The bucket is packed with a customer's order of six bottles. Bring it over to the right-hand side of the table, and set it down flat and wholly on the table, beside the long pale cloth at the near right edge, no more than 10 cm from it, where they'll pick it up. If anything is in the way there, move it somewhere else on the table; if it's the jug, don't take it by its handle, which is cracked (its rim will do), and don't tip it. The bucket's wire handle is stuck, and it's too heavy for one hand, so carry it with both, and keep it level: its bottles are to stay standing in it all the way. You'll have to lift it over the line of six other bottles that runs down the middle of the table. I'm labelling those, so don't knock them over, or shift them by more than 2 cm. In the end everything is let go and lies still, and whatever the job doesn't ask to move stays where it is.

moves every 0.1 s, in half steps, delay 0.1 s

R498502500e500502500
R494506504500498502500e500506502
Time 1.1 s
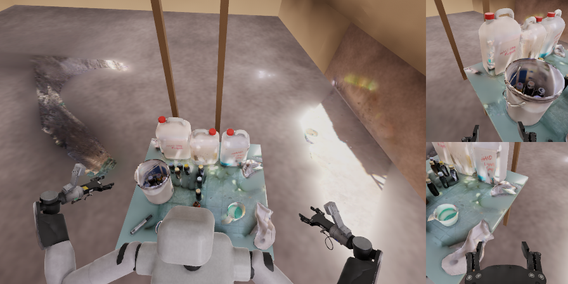C551 R624743338463557573589500545070e598711228 L364742378544557569584500446071e371724261

R486514509500498504500e502512506
R479522515500496506500e502520510
R471528519502494508500e505526514
R461532526502490510500e505530518
R453536530502488510500e507534524
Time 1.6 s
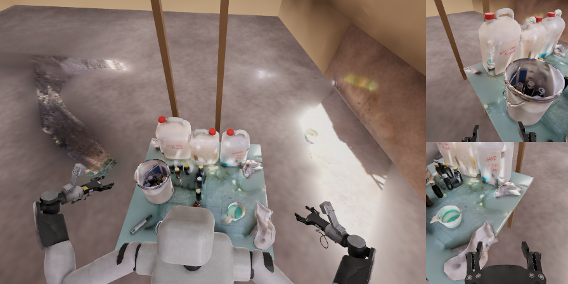C551 R619748341458555572588504548070e599715230 L364742378544557569584500446071e371724261

R444536537503488512500e507538528
R436536541503486512500e507542532
R426536545503482512500e508544540
R418532550503480512500e510544546
R410530552505478512500e510542550
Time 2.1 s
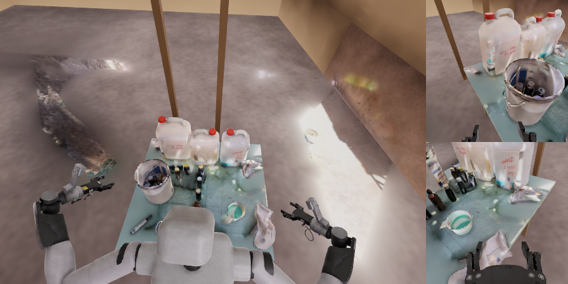C551 R604758350444550566580512558070e600725237 L364742378544557569584500446071e371724261

R402526553504476510500e509540554
R396522553504472508500e509538560
R392514553504470506500e511536566
R390510549504470504500e509530570
R388508545504468502500e509524570
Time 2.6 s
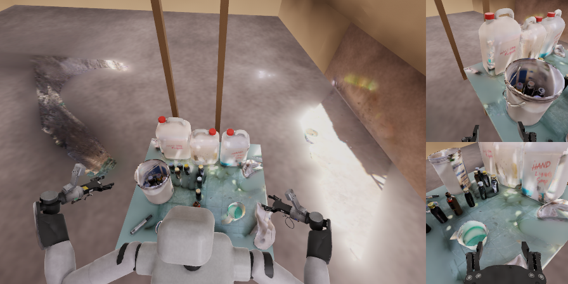C551 R582765361429544554566516573070e602733249 L364742378544557569584500446071e371724261

R388506539504466498500e509518574
R393502533506466496500e509512574
R399498527506466494500e509504572
R405500520506468490500e509498572
R415502516505468486500e509490572
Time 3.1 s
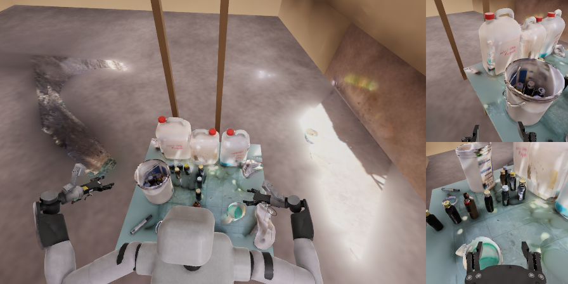C551 R553768369416545531541513590070e604737268 L364742378544557569584500446071e371724261

R424504510505468484500e509484570
R436504507507470482500e509478568
R448508504507472480500e509474564
R460510502505472478500e509470560
R472512499505474476500e509466556
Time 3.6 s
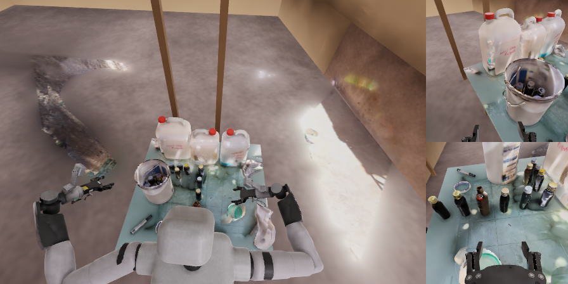C551 R536771370419557511517506598070e607733284 L364742378544557569584500446071e371724261

R486512501505478474500e508462548
R496514500505480474500e508460542
R506514500505482476500e508458536
R514514499505484476500e507458530
R524514501505488476500e507460526
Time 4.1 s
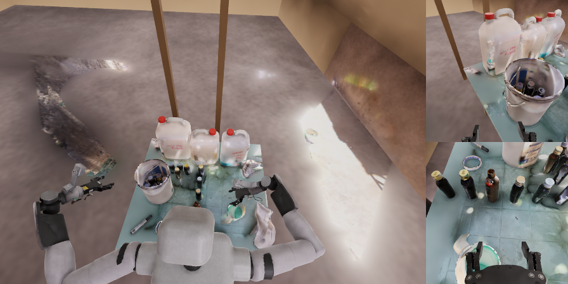C551 R533776369432573499499501600070e608724295 L364742378544557569584500446071e371724261

R528512501503490476500e507460522
R530512501503492478500e505462518
R532510503503492480500e505466514
R534508502503494482500e505468512
R534506502501496484500e504470510
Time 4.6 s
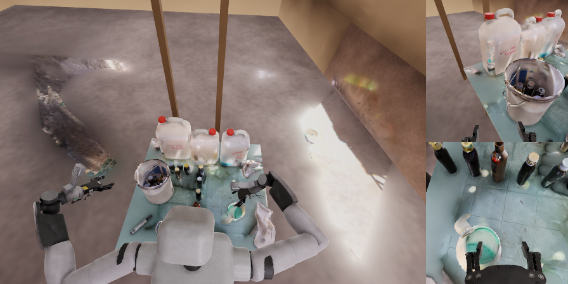C551 R539780369446584496492500600070e610716300 L364742378544557569584500446071e371724261

R532504503501496484500e504474506
R528502503501496488500e502480506
R522502503502498490500e502484502
R518502501502500492500e502488500
R512500501e502492500
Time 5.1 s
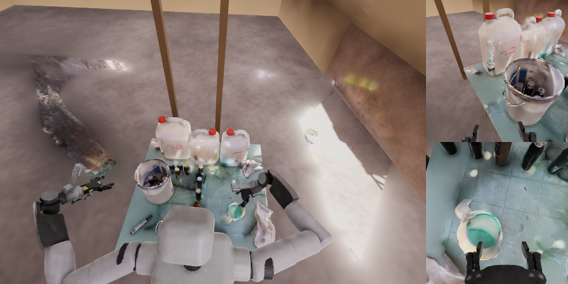C551 R546782369456590495488500599070e610711301 L364742378544557569584500446071e371724261

R506500502e502496500
hold
hold
hold
hold
R490526498500500500466
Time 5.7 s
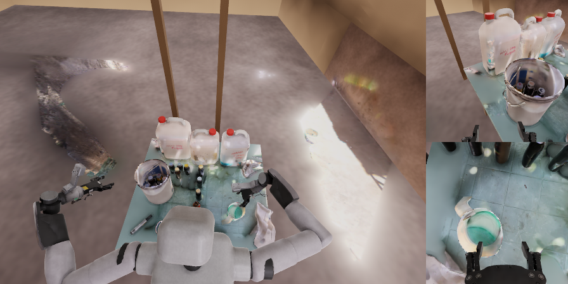C551 R547782369458591495488500599070e611710301 L364742378544557569584500446071e371724261

R476554497500500500466
R467570489498498500477
R471558489498498500495
R478546491
R486524495498500500463e495498512
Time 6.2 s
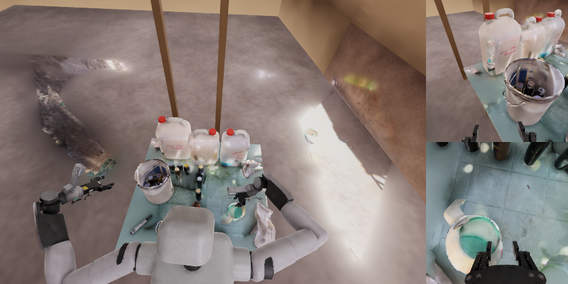C551 R542793369458591496489499599037e609713304 L364742378544557569584500446071e371724261

R494510494498500500463e498492508
R500500502500498500477
hold
hold
hold
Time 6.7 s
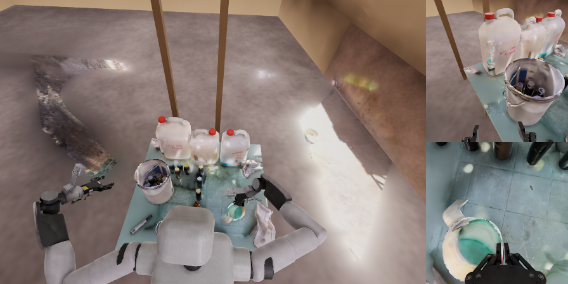C551 R541795368458590495488500599004e608713305 L364742378544557569584500446071e371724261

R498460500
R498420500
R498432506
R500470508
hold
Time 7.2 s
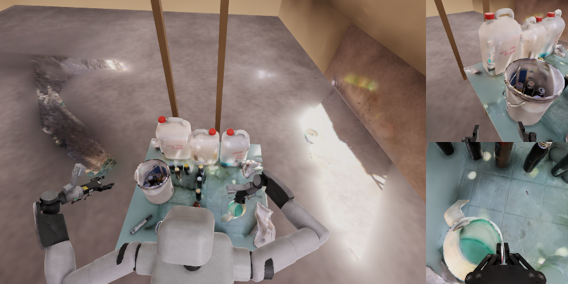C551 R541786368458591495488500599004e609710304 L364742378544557569584500446071e371724261

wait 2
R497498530500512500497
R493498560500522500497
R491496560502518500497
R489496561502518502497
R489498571500522502497
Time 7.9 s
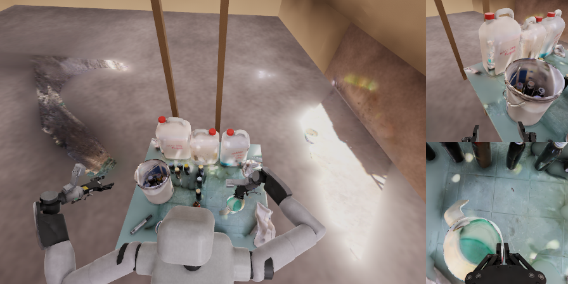C551 R541786377458591500500501600004e607711309 L364742378544557569584500446071e371724261

R490496579502526500497e474496543
R490496549502514500497e483490529
R494496546500514500497
R491498562500520500497
R488498579502524500497
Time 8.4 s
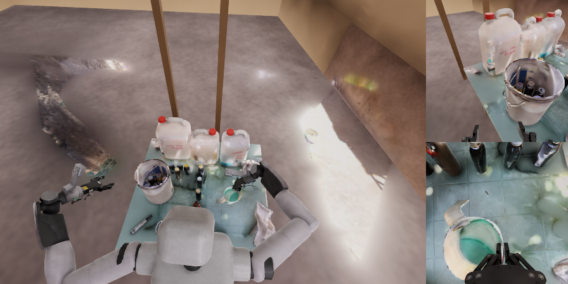C551 R539786392459591507519501598004e602711316 L364742378544557569584500446071e371724261

R488496549502514502497
R490496549502516502497
R491498562500522500497
R488498577500524500497
R488496549502514502497
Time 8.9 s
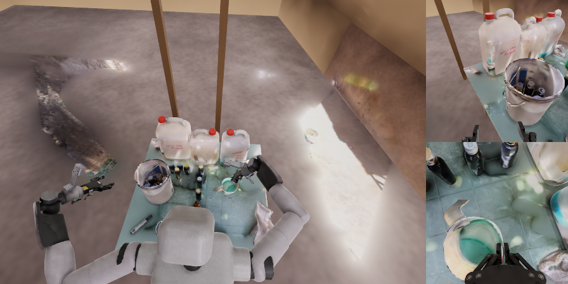C551 R538786407461591515536501593004e595713324 L364742378544557569584500446071e371724261

R488496549502516502497
R491502562500524502497
R487504569500524500497
R486530551500516500497
R488552537500508502497
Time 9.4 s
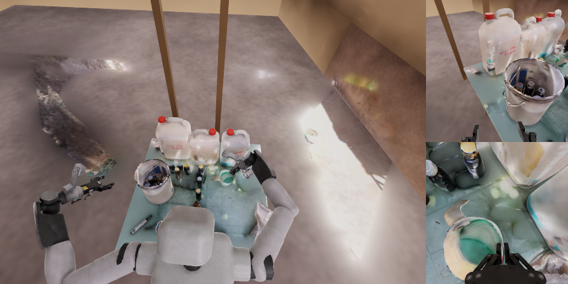C551 R537786420464591521551500586004e587715331 L364742378544557569584500446071e371724261

R493548516
R496530504
R496516500
R496512500502500500533
R496506500500500500533
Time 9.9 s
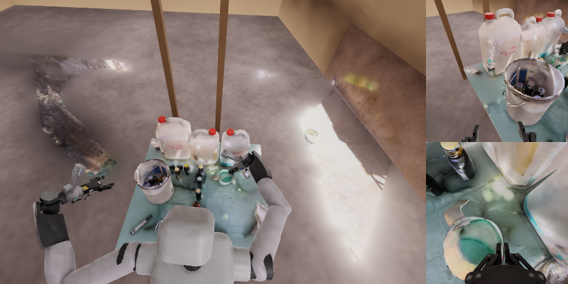C551 R536794425465591523555500584007e581718334 L364742378544557569584500446071e371724261

R496504498500500500525
R498504498500500500507
R498502498
R502504498
hold
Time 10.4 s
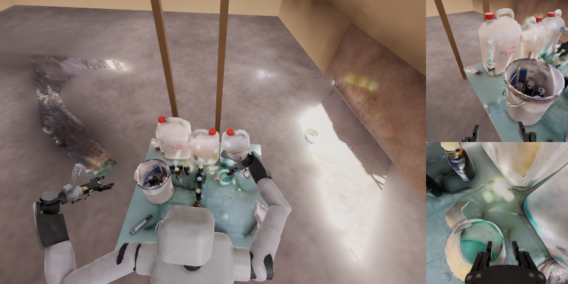C551 R535795425464591523555500584036e581718334 L364742378544557569584500446071e371724261

R500458498
R500410500
R476382497504488508512
R451384486505474516512
R465434490504482510508
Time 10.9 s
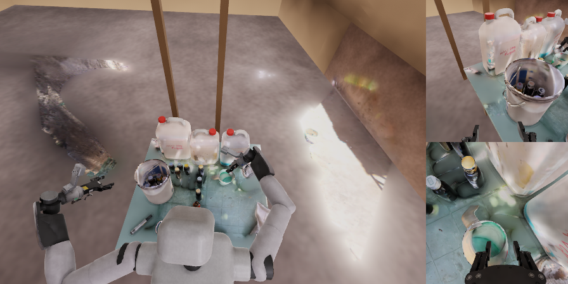C551 R532779423460589520550503587043e584713333 L364742378544557569584500446071e371724261

R492476502504496502500
hold
hold
hold
R472492499500494504500e492496506
R394468493505480512500e469490521
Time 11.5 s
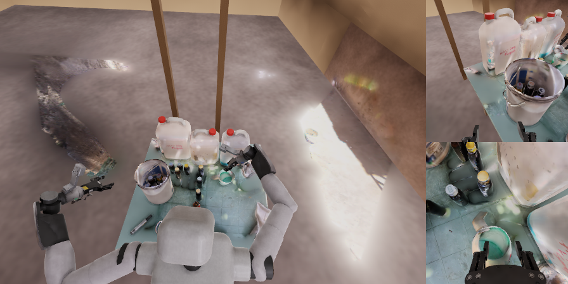C551 R529774422456588520545502589047e585710333 L364742378544557569584500446071e371724261

R293436476509460522500e436480541
R209406443511444532500e406470552
R308436455507462520500e434478535
R300430427507460520500e425470531
R252408383505450528500e401460533
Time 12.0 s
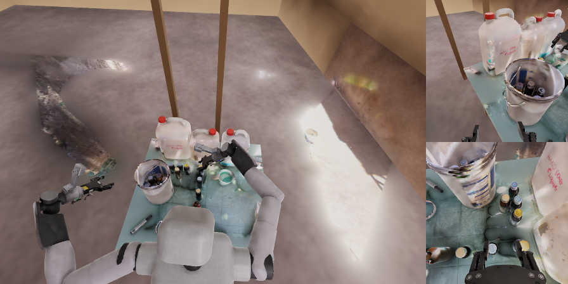C551 R485760414436577508517504599047e571706342 L364742378544557569584500446071e371724261

R305428399507458520500e419468526
R335438390505462516500e423468516
R330436368501460518500e412464512
R322432340503454518500e402462509
R399464397502472510500e440474503
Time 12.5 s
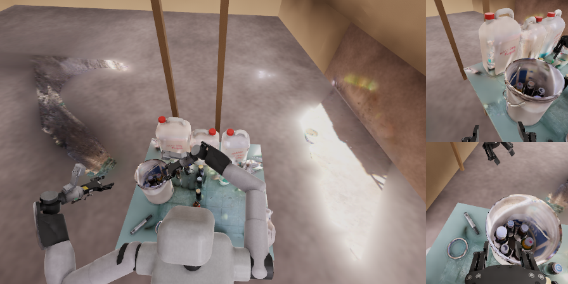C551 R433739382423560481477502597047e550698347 L364742378544557569584500446071e371724261

R462488460502490502500e476488499
R492500492
hold
hold
hold
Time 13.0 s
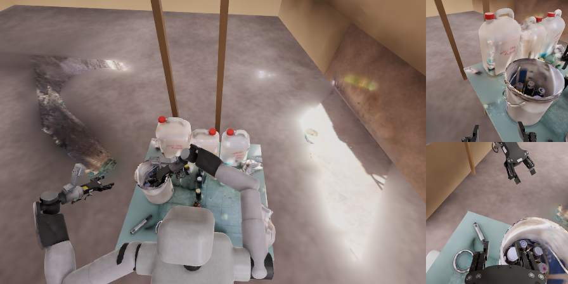C551 R424737374423559475470500595047e543696347 L364742378544557569584500446071e371724261

L502500502e500500502
L508502508500502498500e500504506
L519506515502504496500e499506514
L529508525502506494500e499510520
L537508530502508492500e497512528
L546506538502510490500e498512536
L552504544502510490500e496512540
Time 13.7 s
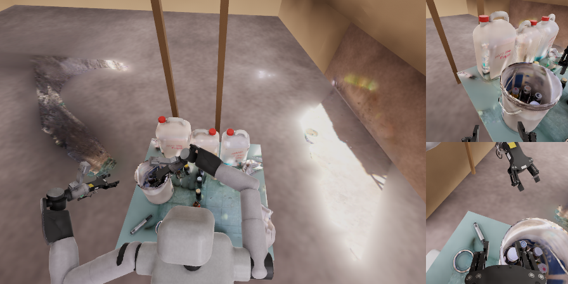C551 R424737373423559475470500595047e543695347 L371744383551555567581496442071e371726266

L558502547502512492500e496510546
L564500551502514492500e496508550
L569498553502516492500e497504554
L570494551502516494500e497500556
L570490551502516496500e497496556
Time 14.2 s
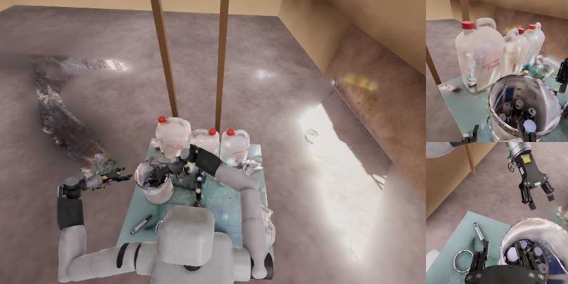C551 R424737373423559476470500595047e543695347 L387745394562550560573491432071e370728278

L568488549500514498500e497490558
L564484547500514500500e497484556
L558482543500514502500e497478554
L550482540500512504500e496474552
L542482536500510506500e496470546
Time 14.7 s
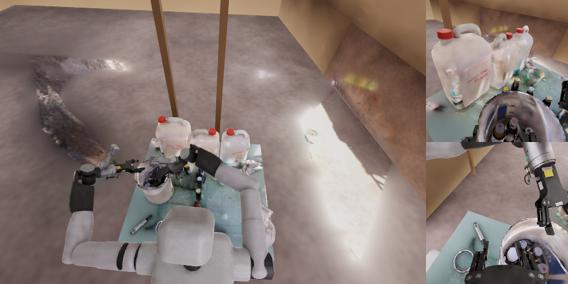C551 R424737373423559476470500595047e543695347 L403742405570550552564490424071e369725291

L532482533500508508500e496466542
L521482531500506510500e496464538
L511482528498504510500e497462532
L501482524498502510500e497460528
L493482522501500512500e497462520
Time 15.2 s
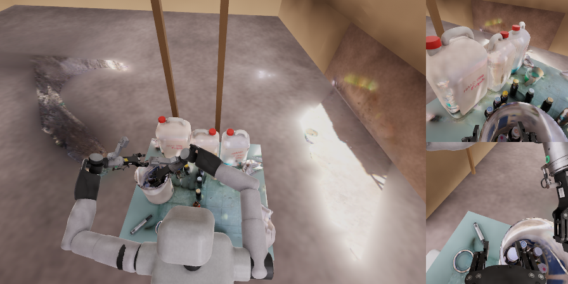C551 R424737373423559476470500595047e543695347 L410739412569555546559493420071e368717301

L487482521501498512500e497464516
L481484517500496510500e497466512
L477486515498494508500e496468506
L474488511498494508500e496470504
L474488509500496506500e496474502
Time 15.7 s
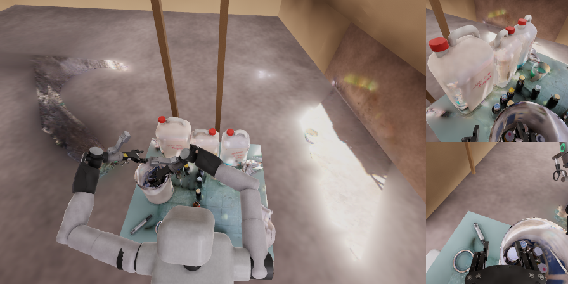C551 R424737373423559476470500595047e543695347 L408737416564561547561497421071e368709304

L474488507500496506500e498480500
L476492507500496506500e498484500
L484494505e498488500
L488496503e498492498
L492496500e500496498
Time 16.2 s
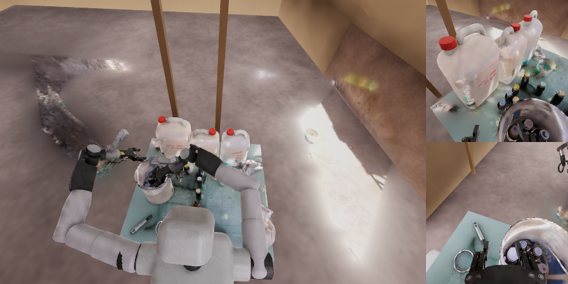C551 R424737373423559476470500595047e543695347 L403735418560564548563500422071e367704304

L496498500
hold
hold
hold
R496520502 L510524504498512504484
R492540502 L522550507494528506484
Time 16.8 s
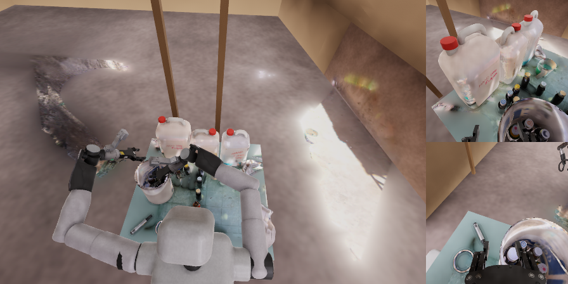C551 R424737374423559476470500595047e543696347 L402735418560565548562501422069e368704306

R492554500498500500493 L535564512492536506474
R492558500498500500493 L535562514494536506483
R496564500498500500495 L521562511498520504489
R500570498 L508564508
R502560498 L498556500e500500500
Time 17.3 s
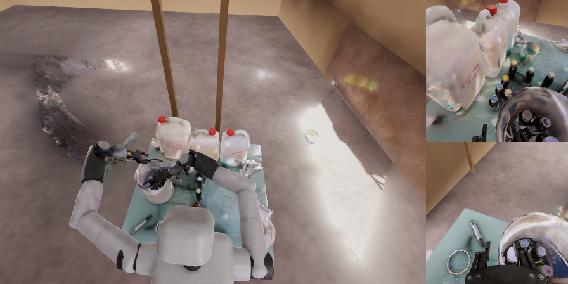C551 R422747374423558476469499595041e541701347 L408748420566569530541501409041e374707318

R502548498 L502546498e500496500
R500526500500500498460 L496524498498500502460
R502514500500500498460 L496508498498498502460
R502506500498500500472 L500502500500500500472
R502504502500500500491 L502500498500502500491
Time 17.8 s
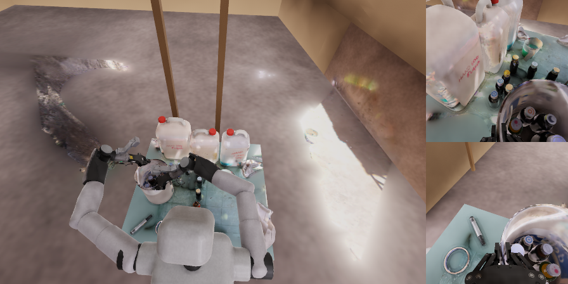C551 R422756374423559475469500595010e539705347 L408757420565569530542500409010e374708318

R502504502500500500491 L502500498500500500491
R502504502500502500491 L502500498500500500491
R502490502 L502486498
R502474502 L502470500
R502446504 L500444500
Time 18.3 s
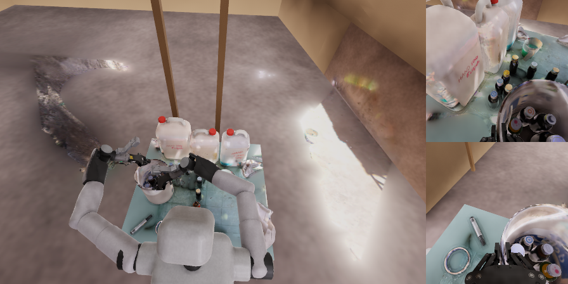C551 R422756373423559475469500595010e540705347 L408756419565570530542499409010e374707318

R500418506 L502420504
R496434506 L502438506
R496464508 L502468506
R498482504 L502490504
R498484504 L502492502
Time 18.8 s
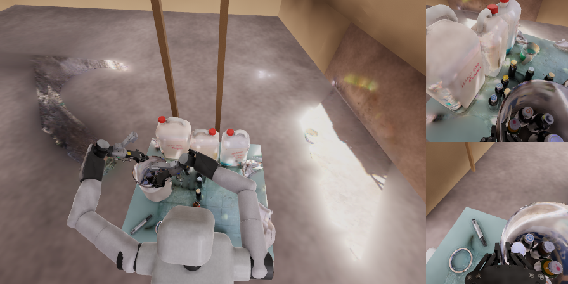C551 R422747373424560475470501595010e541700347 L408747419565570530542499409010e374705318

R496484504 L502492502
R496484504 L502492502
R498486502 L502494502
R498488502 L502496502
R498492502 Le500490500
R498494502
R498496500
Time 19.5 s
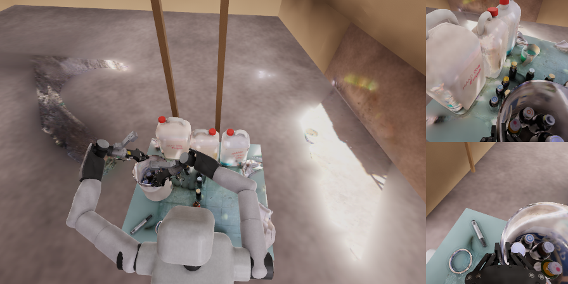C551 R422746374423559475470500595010e541700347 L408746420565569531542500409010e373704318

hold
L500504498
L500504498
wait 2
R514472497 L514474495
R528444495 L530446493
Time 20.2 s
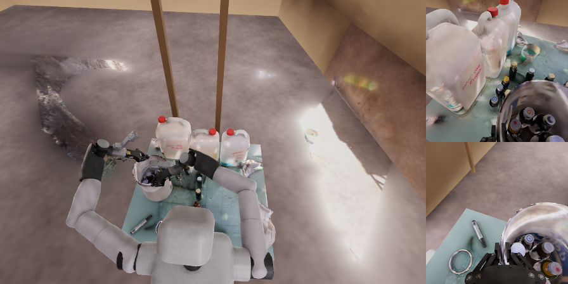C551 R423745373423559475470501595010e542699347 L409745419565569530542500409010e373703318

R544412494 L546414492
R552400492 L556398491502504500491
R564400489502504500491 L570398489502506500491
R574408489 L580404488502506500491e504458508
R572434489502506500492 L580430488502506502491e504462508
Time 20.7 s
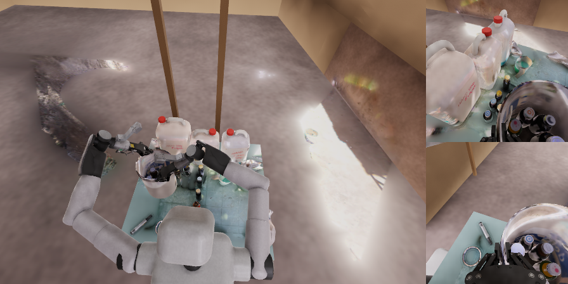C551 R434724370423559476471501596010e554690346 L421725417566569529541498409010e373698318

R566456489 L571450487504506502491
R564470489500506498491 L567466487502506502491
R544480494 L546478490
R546488494 L550484492502504500491
R556494491500506500492 L562488489500504500491e506482508
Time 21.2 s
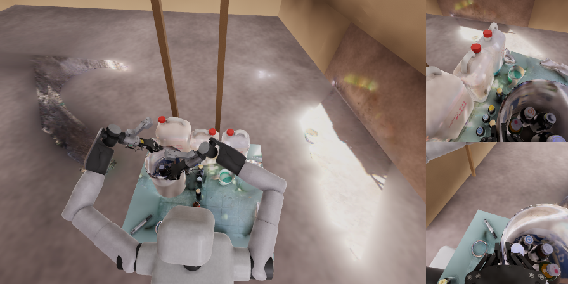C551 R448714367422559479474500596010e569685341 L436715414567570527538500407010e375693320

R567492487500508500492 L577488486500508500491e511478512
R548496492 L552490490
R548500492500504498492 L552496490
R558504489498506498492 L561500487500504500491
R567502487498508498492 L575500482500508500491
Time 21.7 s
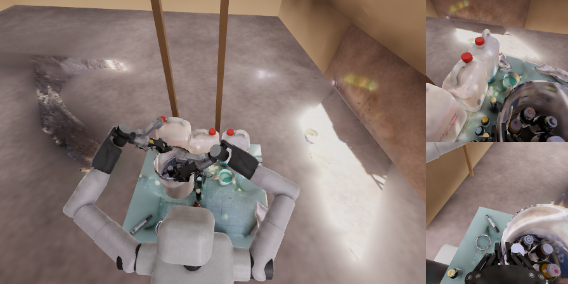C551 R460712364421559482478500597010e581685336 L451713411568569525535499406010e377691323

R548504490 L551500488500506500491
R548504492500506500492 L554500490502506500491
R558504489500506500492 L563500487500506500491
R567504487500508500492 L575500484500508502491e521486523
R546504490500506498492 L551502488e515484513
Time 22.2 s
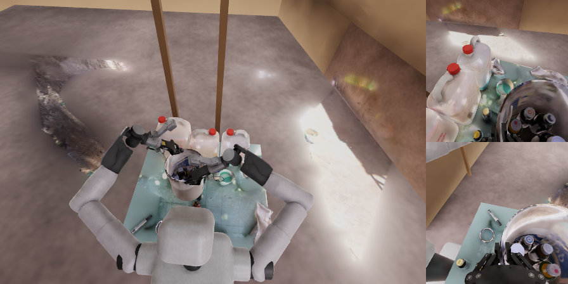C551 R474712361420558486482500598010e593687327 L466713408569569521530499405010e380691328

R546504490500506498492 L551500488500506502491
R553504488498508498492 L561500485500506500491
R565504485498508500492 L575502482502508500491
R546504490 L551502488
R546506492500506498492 L551500488500506500491
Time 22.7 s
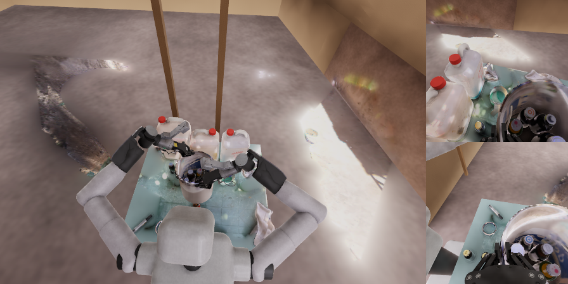C551 R485712357420558489487500599010e602688318 L480713405570569518525500403010e385689332

R554506490500508498492 L563500485500506500491
R565504485500510498492 L577500482500508502491
R546504490500506500492 L551502488500506502491
R546504492500506500492 L551500488500506500491
R554504490500508498492 L561500487500506500491
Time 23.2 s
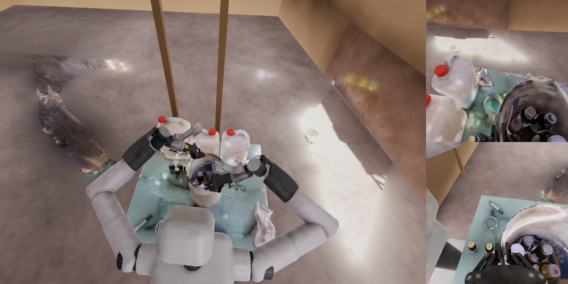C551 R498712354419558493491500600010e609690305 L495713402570570514520500402010e392689338

R563506485498510498492 L575502482500508500491e541482526
R544504492498508500492 L551500488500506500491e529480515
R544506492500508500492 L549500488500506502491
R554506490500510498492 L561500487500508500491
R563506485498510498492 L575502482500510500491
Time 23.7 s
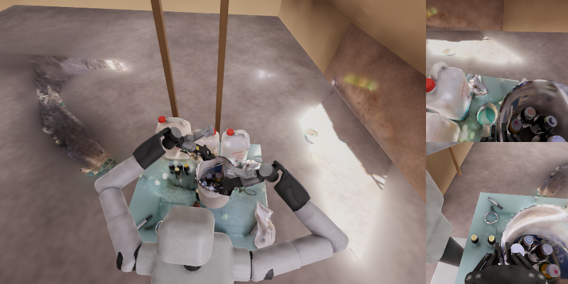C551 R509712350419558498497500600010e614693293 L510713399571569510514500401010e400687343

R544504492498508500492 L552502490
R542512492500508500492 L550506490500504500491
R551518488500508500492 L559512485500506500491
R561522485498510498492 L571520481500508500491e551488518
R542518492496508500492 L549516488500506502491e535486510
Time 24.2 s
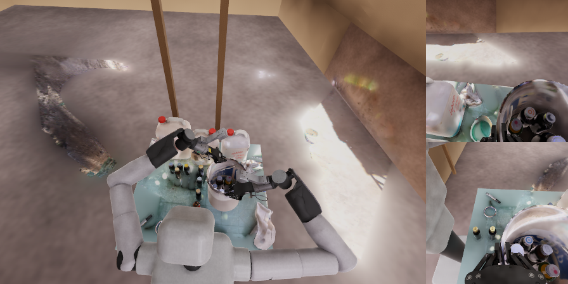C551 R522713347419559503503499600010e616696280 L525714395572569506508500400010e410687348

R536532492496508500492 L542528490500506502491
R542546490498508500492 L547540488500506502491
R549556486496510498492 L557552483498506502491
R534540490494508500492 L537536488
R524550495496506500492 L526546493500504502491
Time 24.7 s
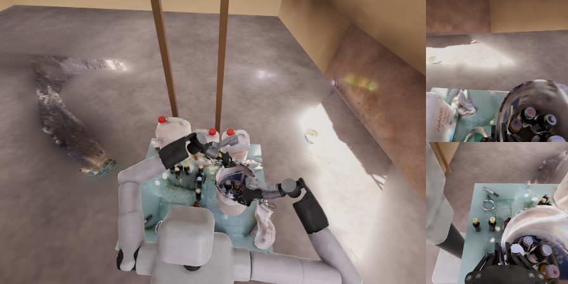C551 R531720344419559507508499600010e616699268 L537721392572569502504500400010e419689351

R522566497 L524562495
R526580493494506498492 L528578491498504502491
R516556493494504500492 L518556491
R510558496494504500492 L508556494
R506572500 L502566498
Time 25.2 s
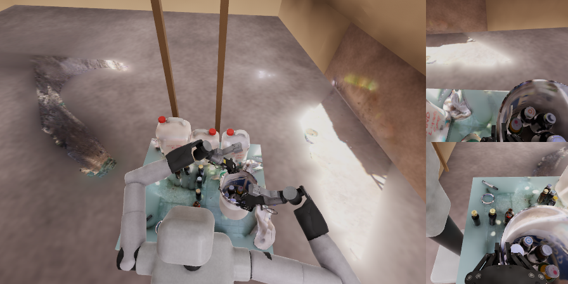C551 R536733343419558509510498599010e616699262 L542734391572569501501500400010e423695352

R506582496494502500492 L502578496
R504560494 L500558494
R502550496 L500548496
R502548498 L500544498
R502546498 L500544496
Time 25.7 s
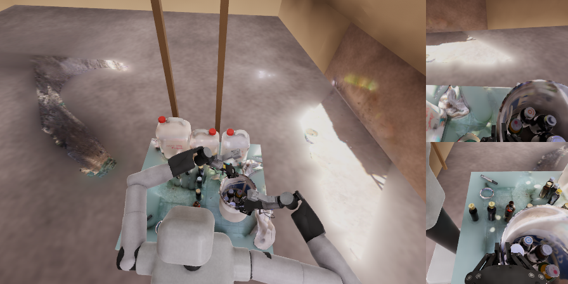C551 R536746343419558509511499599010e615699261 L543747391572569501501500400010e423701352

R502540498 L500536496
R502532498 L500530498
R502528498 L500524496
R500524498 L500522498
R500522498 L500518498
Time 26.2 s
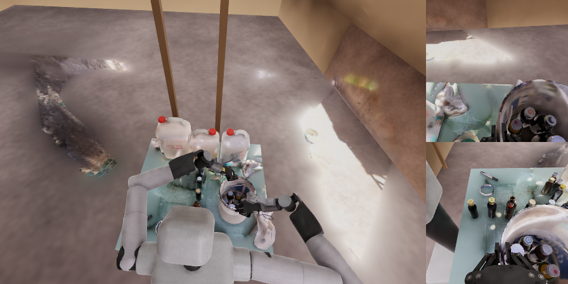C551 R536752343419558509511499599010e616698263 L543754391572569501501500400010e423704352

R502520498 L500516496
R502520498 L500516496
R502520498 L500516498
R500520498 L500516498
R500516498 L500512496
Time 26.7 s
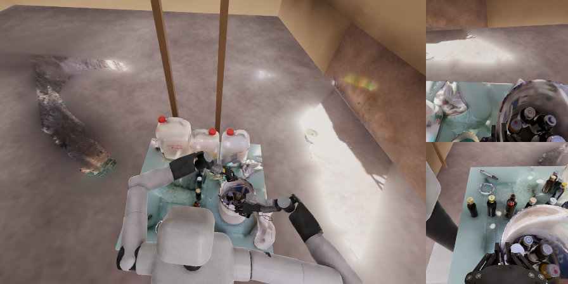C551 R536755343419558509511499599010e616698264 L543756391572569501501500400010e423705352

R502514496 L500510496
R504512496 L500510496
R504512496 L500510496
R504514496 L500510496
R504514496 L500510494
R502514496 L500510494
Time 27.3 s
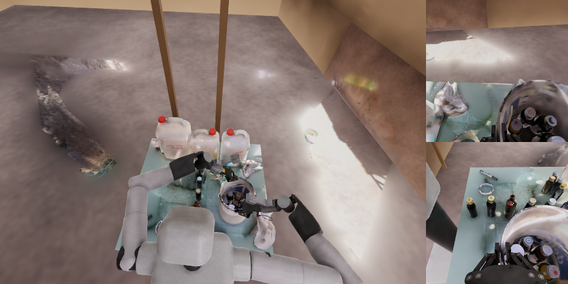C551 R536755344419558509511499599010e616698264 L543756391572569501501500400010e423705352

R502512496 L500510496
R504512494 L500508496
R504514494496502498532 L500508494500502502531
R504514494496502498532 L500508494500502502531
R502512494496502498525 L498506498500500500525
R498508490496500498506 L496502504502498500507
R498504492 L496502504
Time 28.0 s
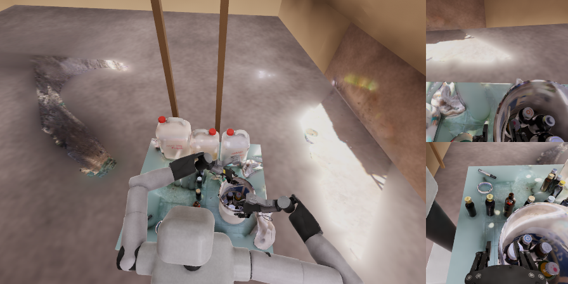C551 R537756344420559510512500599040e616698264 L543757390572569500500500400039e424705352

R498502496
L498500504
R510460498500500500520 L488460503500500500521
R520420495500498500520 L478420503500500500521
R536406504506500500524 L466402506502500498525
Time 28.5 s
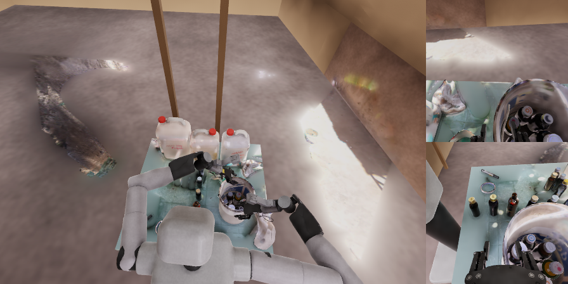C551 R537755342420559508511502599046e616698263 L542756390571570500501499400045e423704352

R546416504506502500513 L456414502502500498513
R542436506504504500508 L460436502502500500508
R532448507 L472450501
R516470503 L488472499
R506486506 L496488500
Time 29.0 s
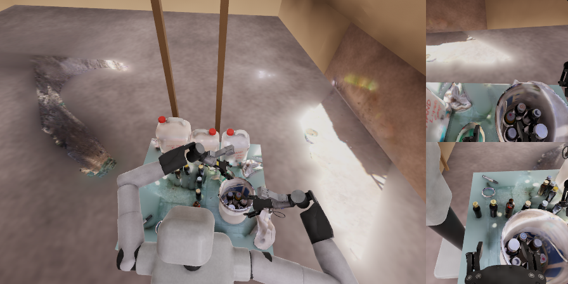C551 R546737341420559509512501599070e614699257 L533737390572570500501500400069e415695350

R500496502
R500496502
R500496502
R500496502
hold
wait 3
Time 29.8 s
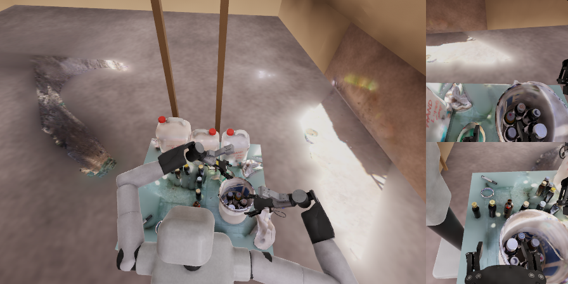C551 R546736342420559510512500599070e614699257 L533736390572569500500500400069e414695350

hold
hold
hold
hold
hold
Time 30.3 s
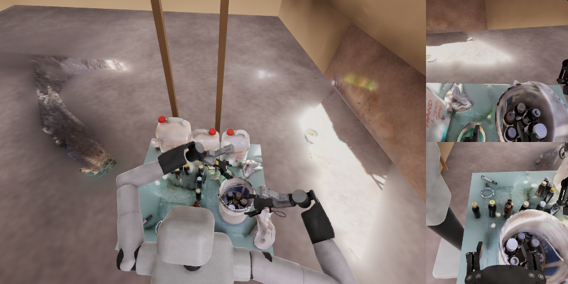C551 R546736342420559510512500599070e614699257 L533736390572569500500500400069e414695350

hold
hold
hold
hold
hold
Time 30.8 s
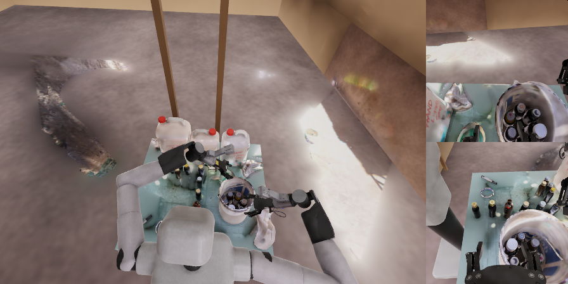C551 R546736342420559510512500599070e614699257 L533736390572569500500500400069e414695350

done
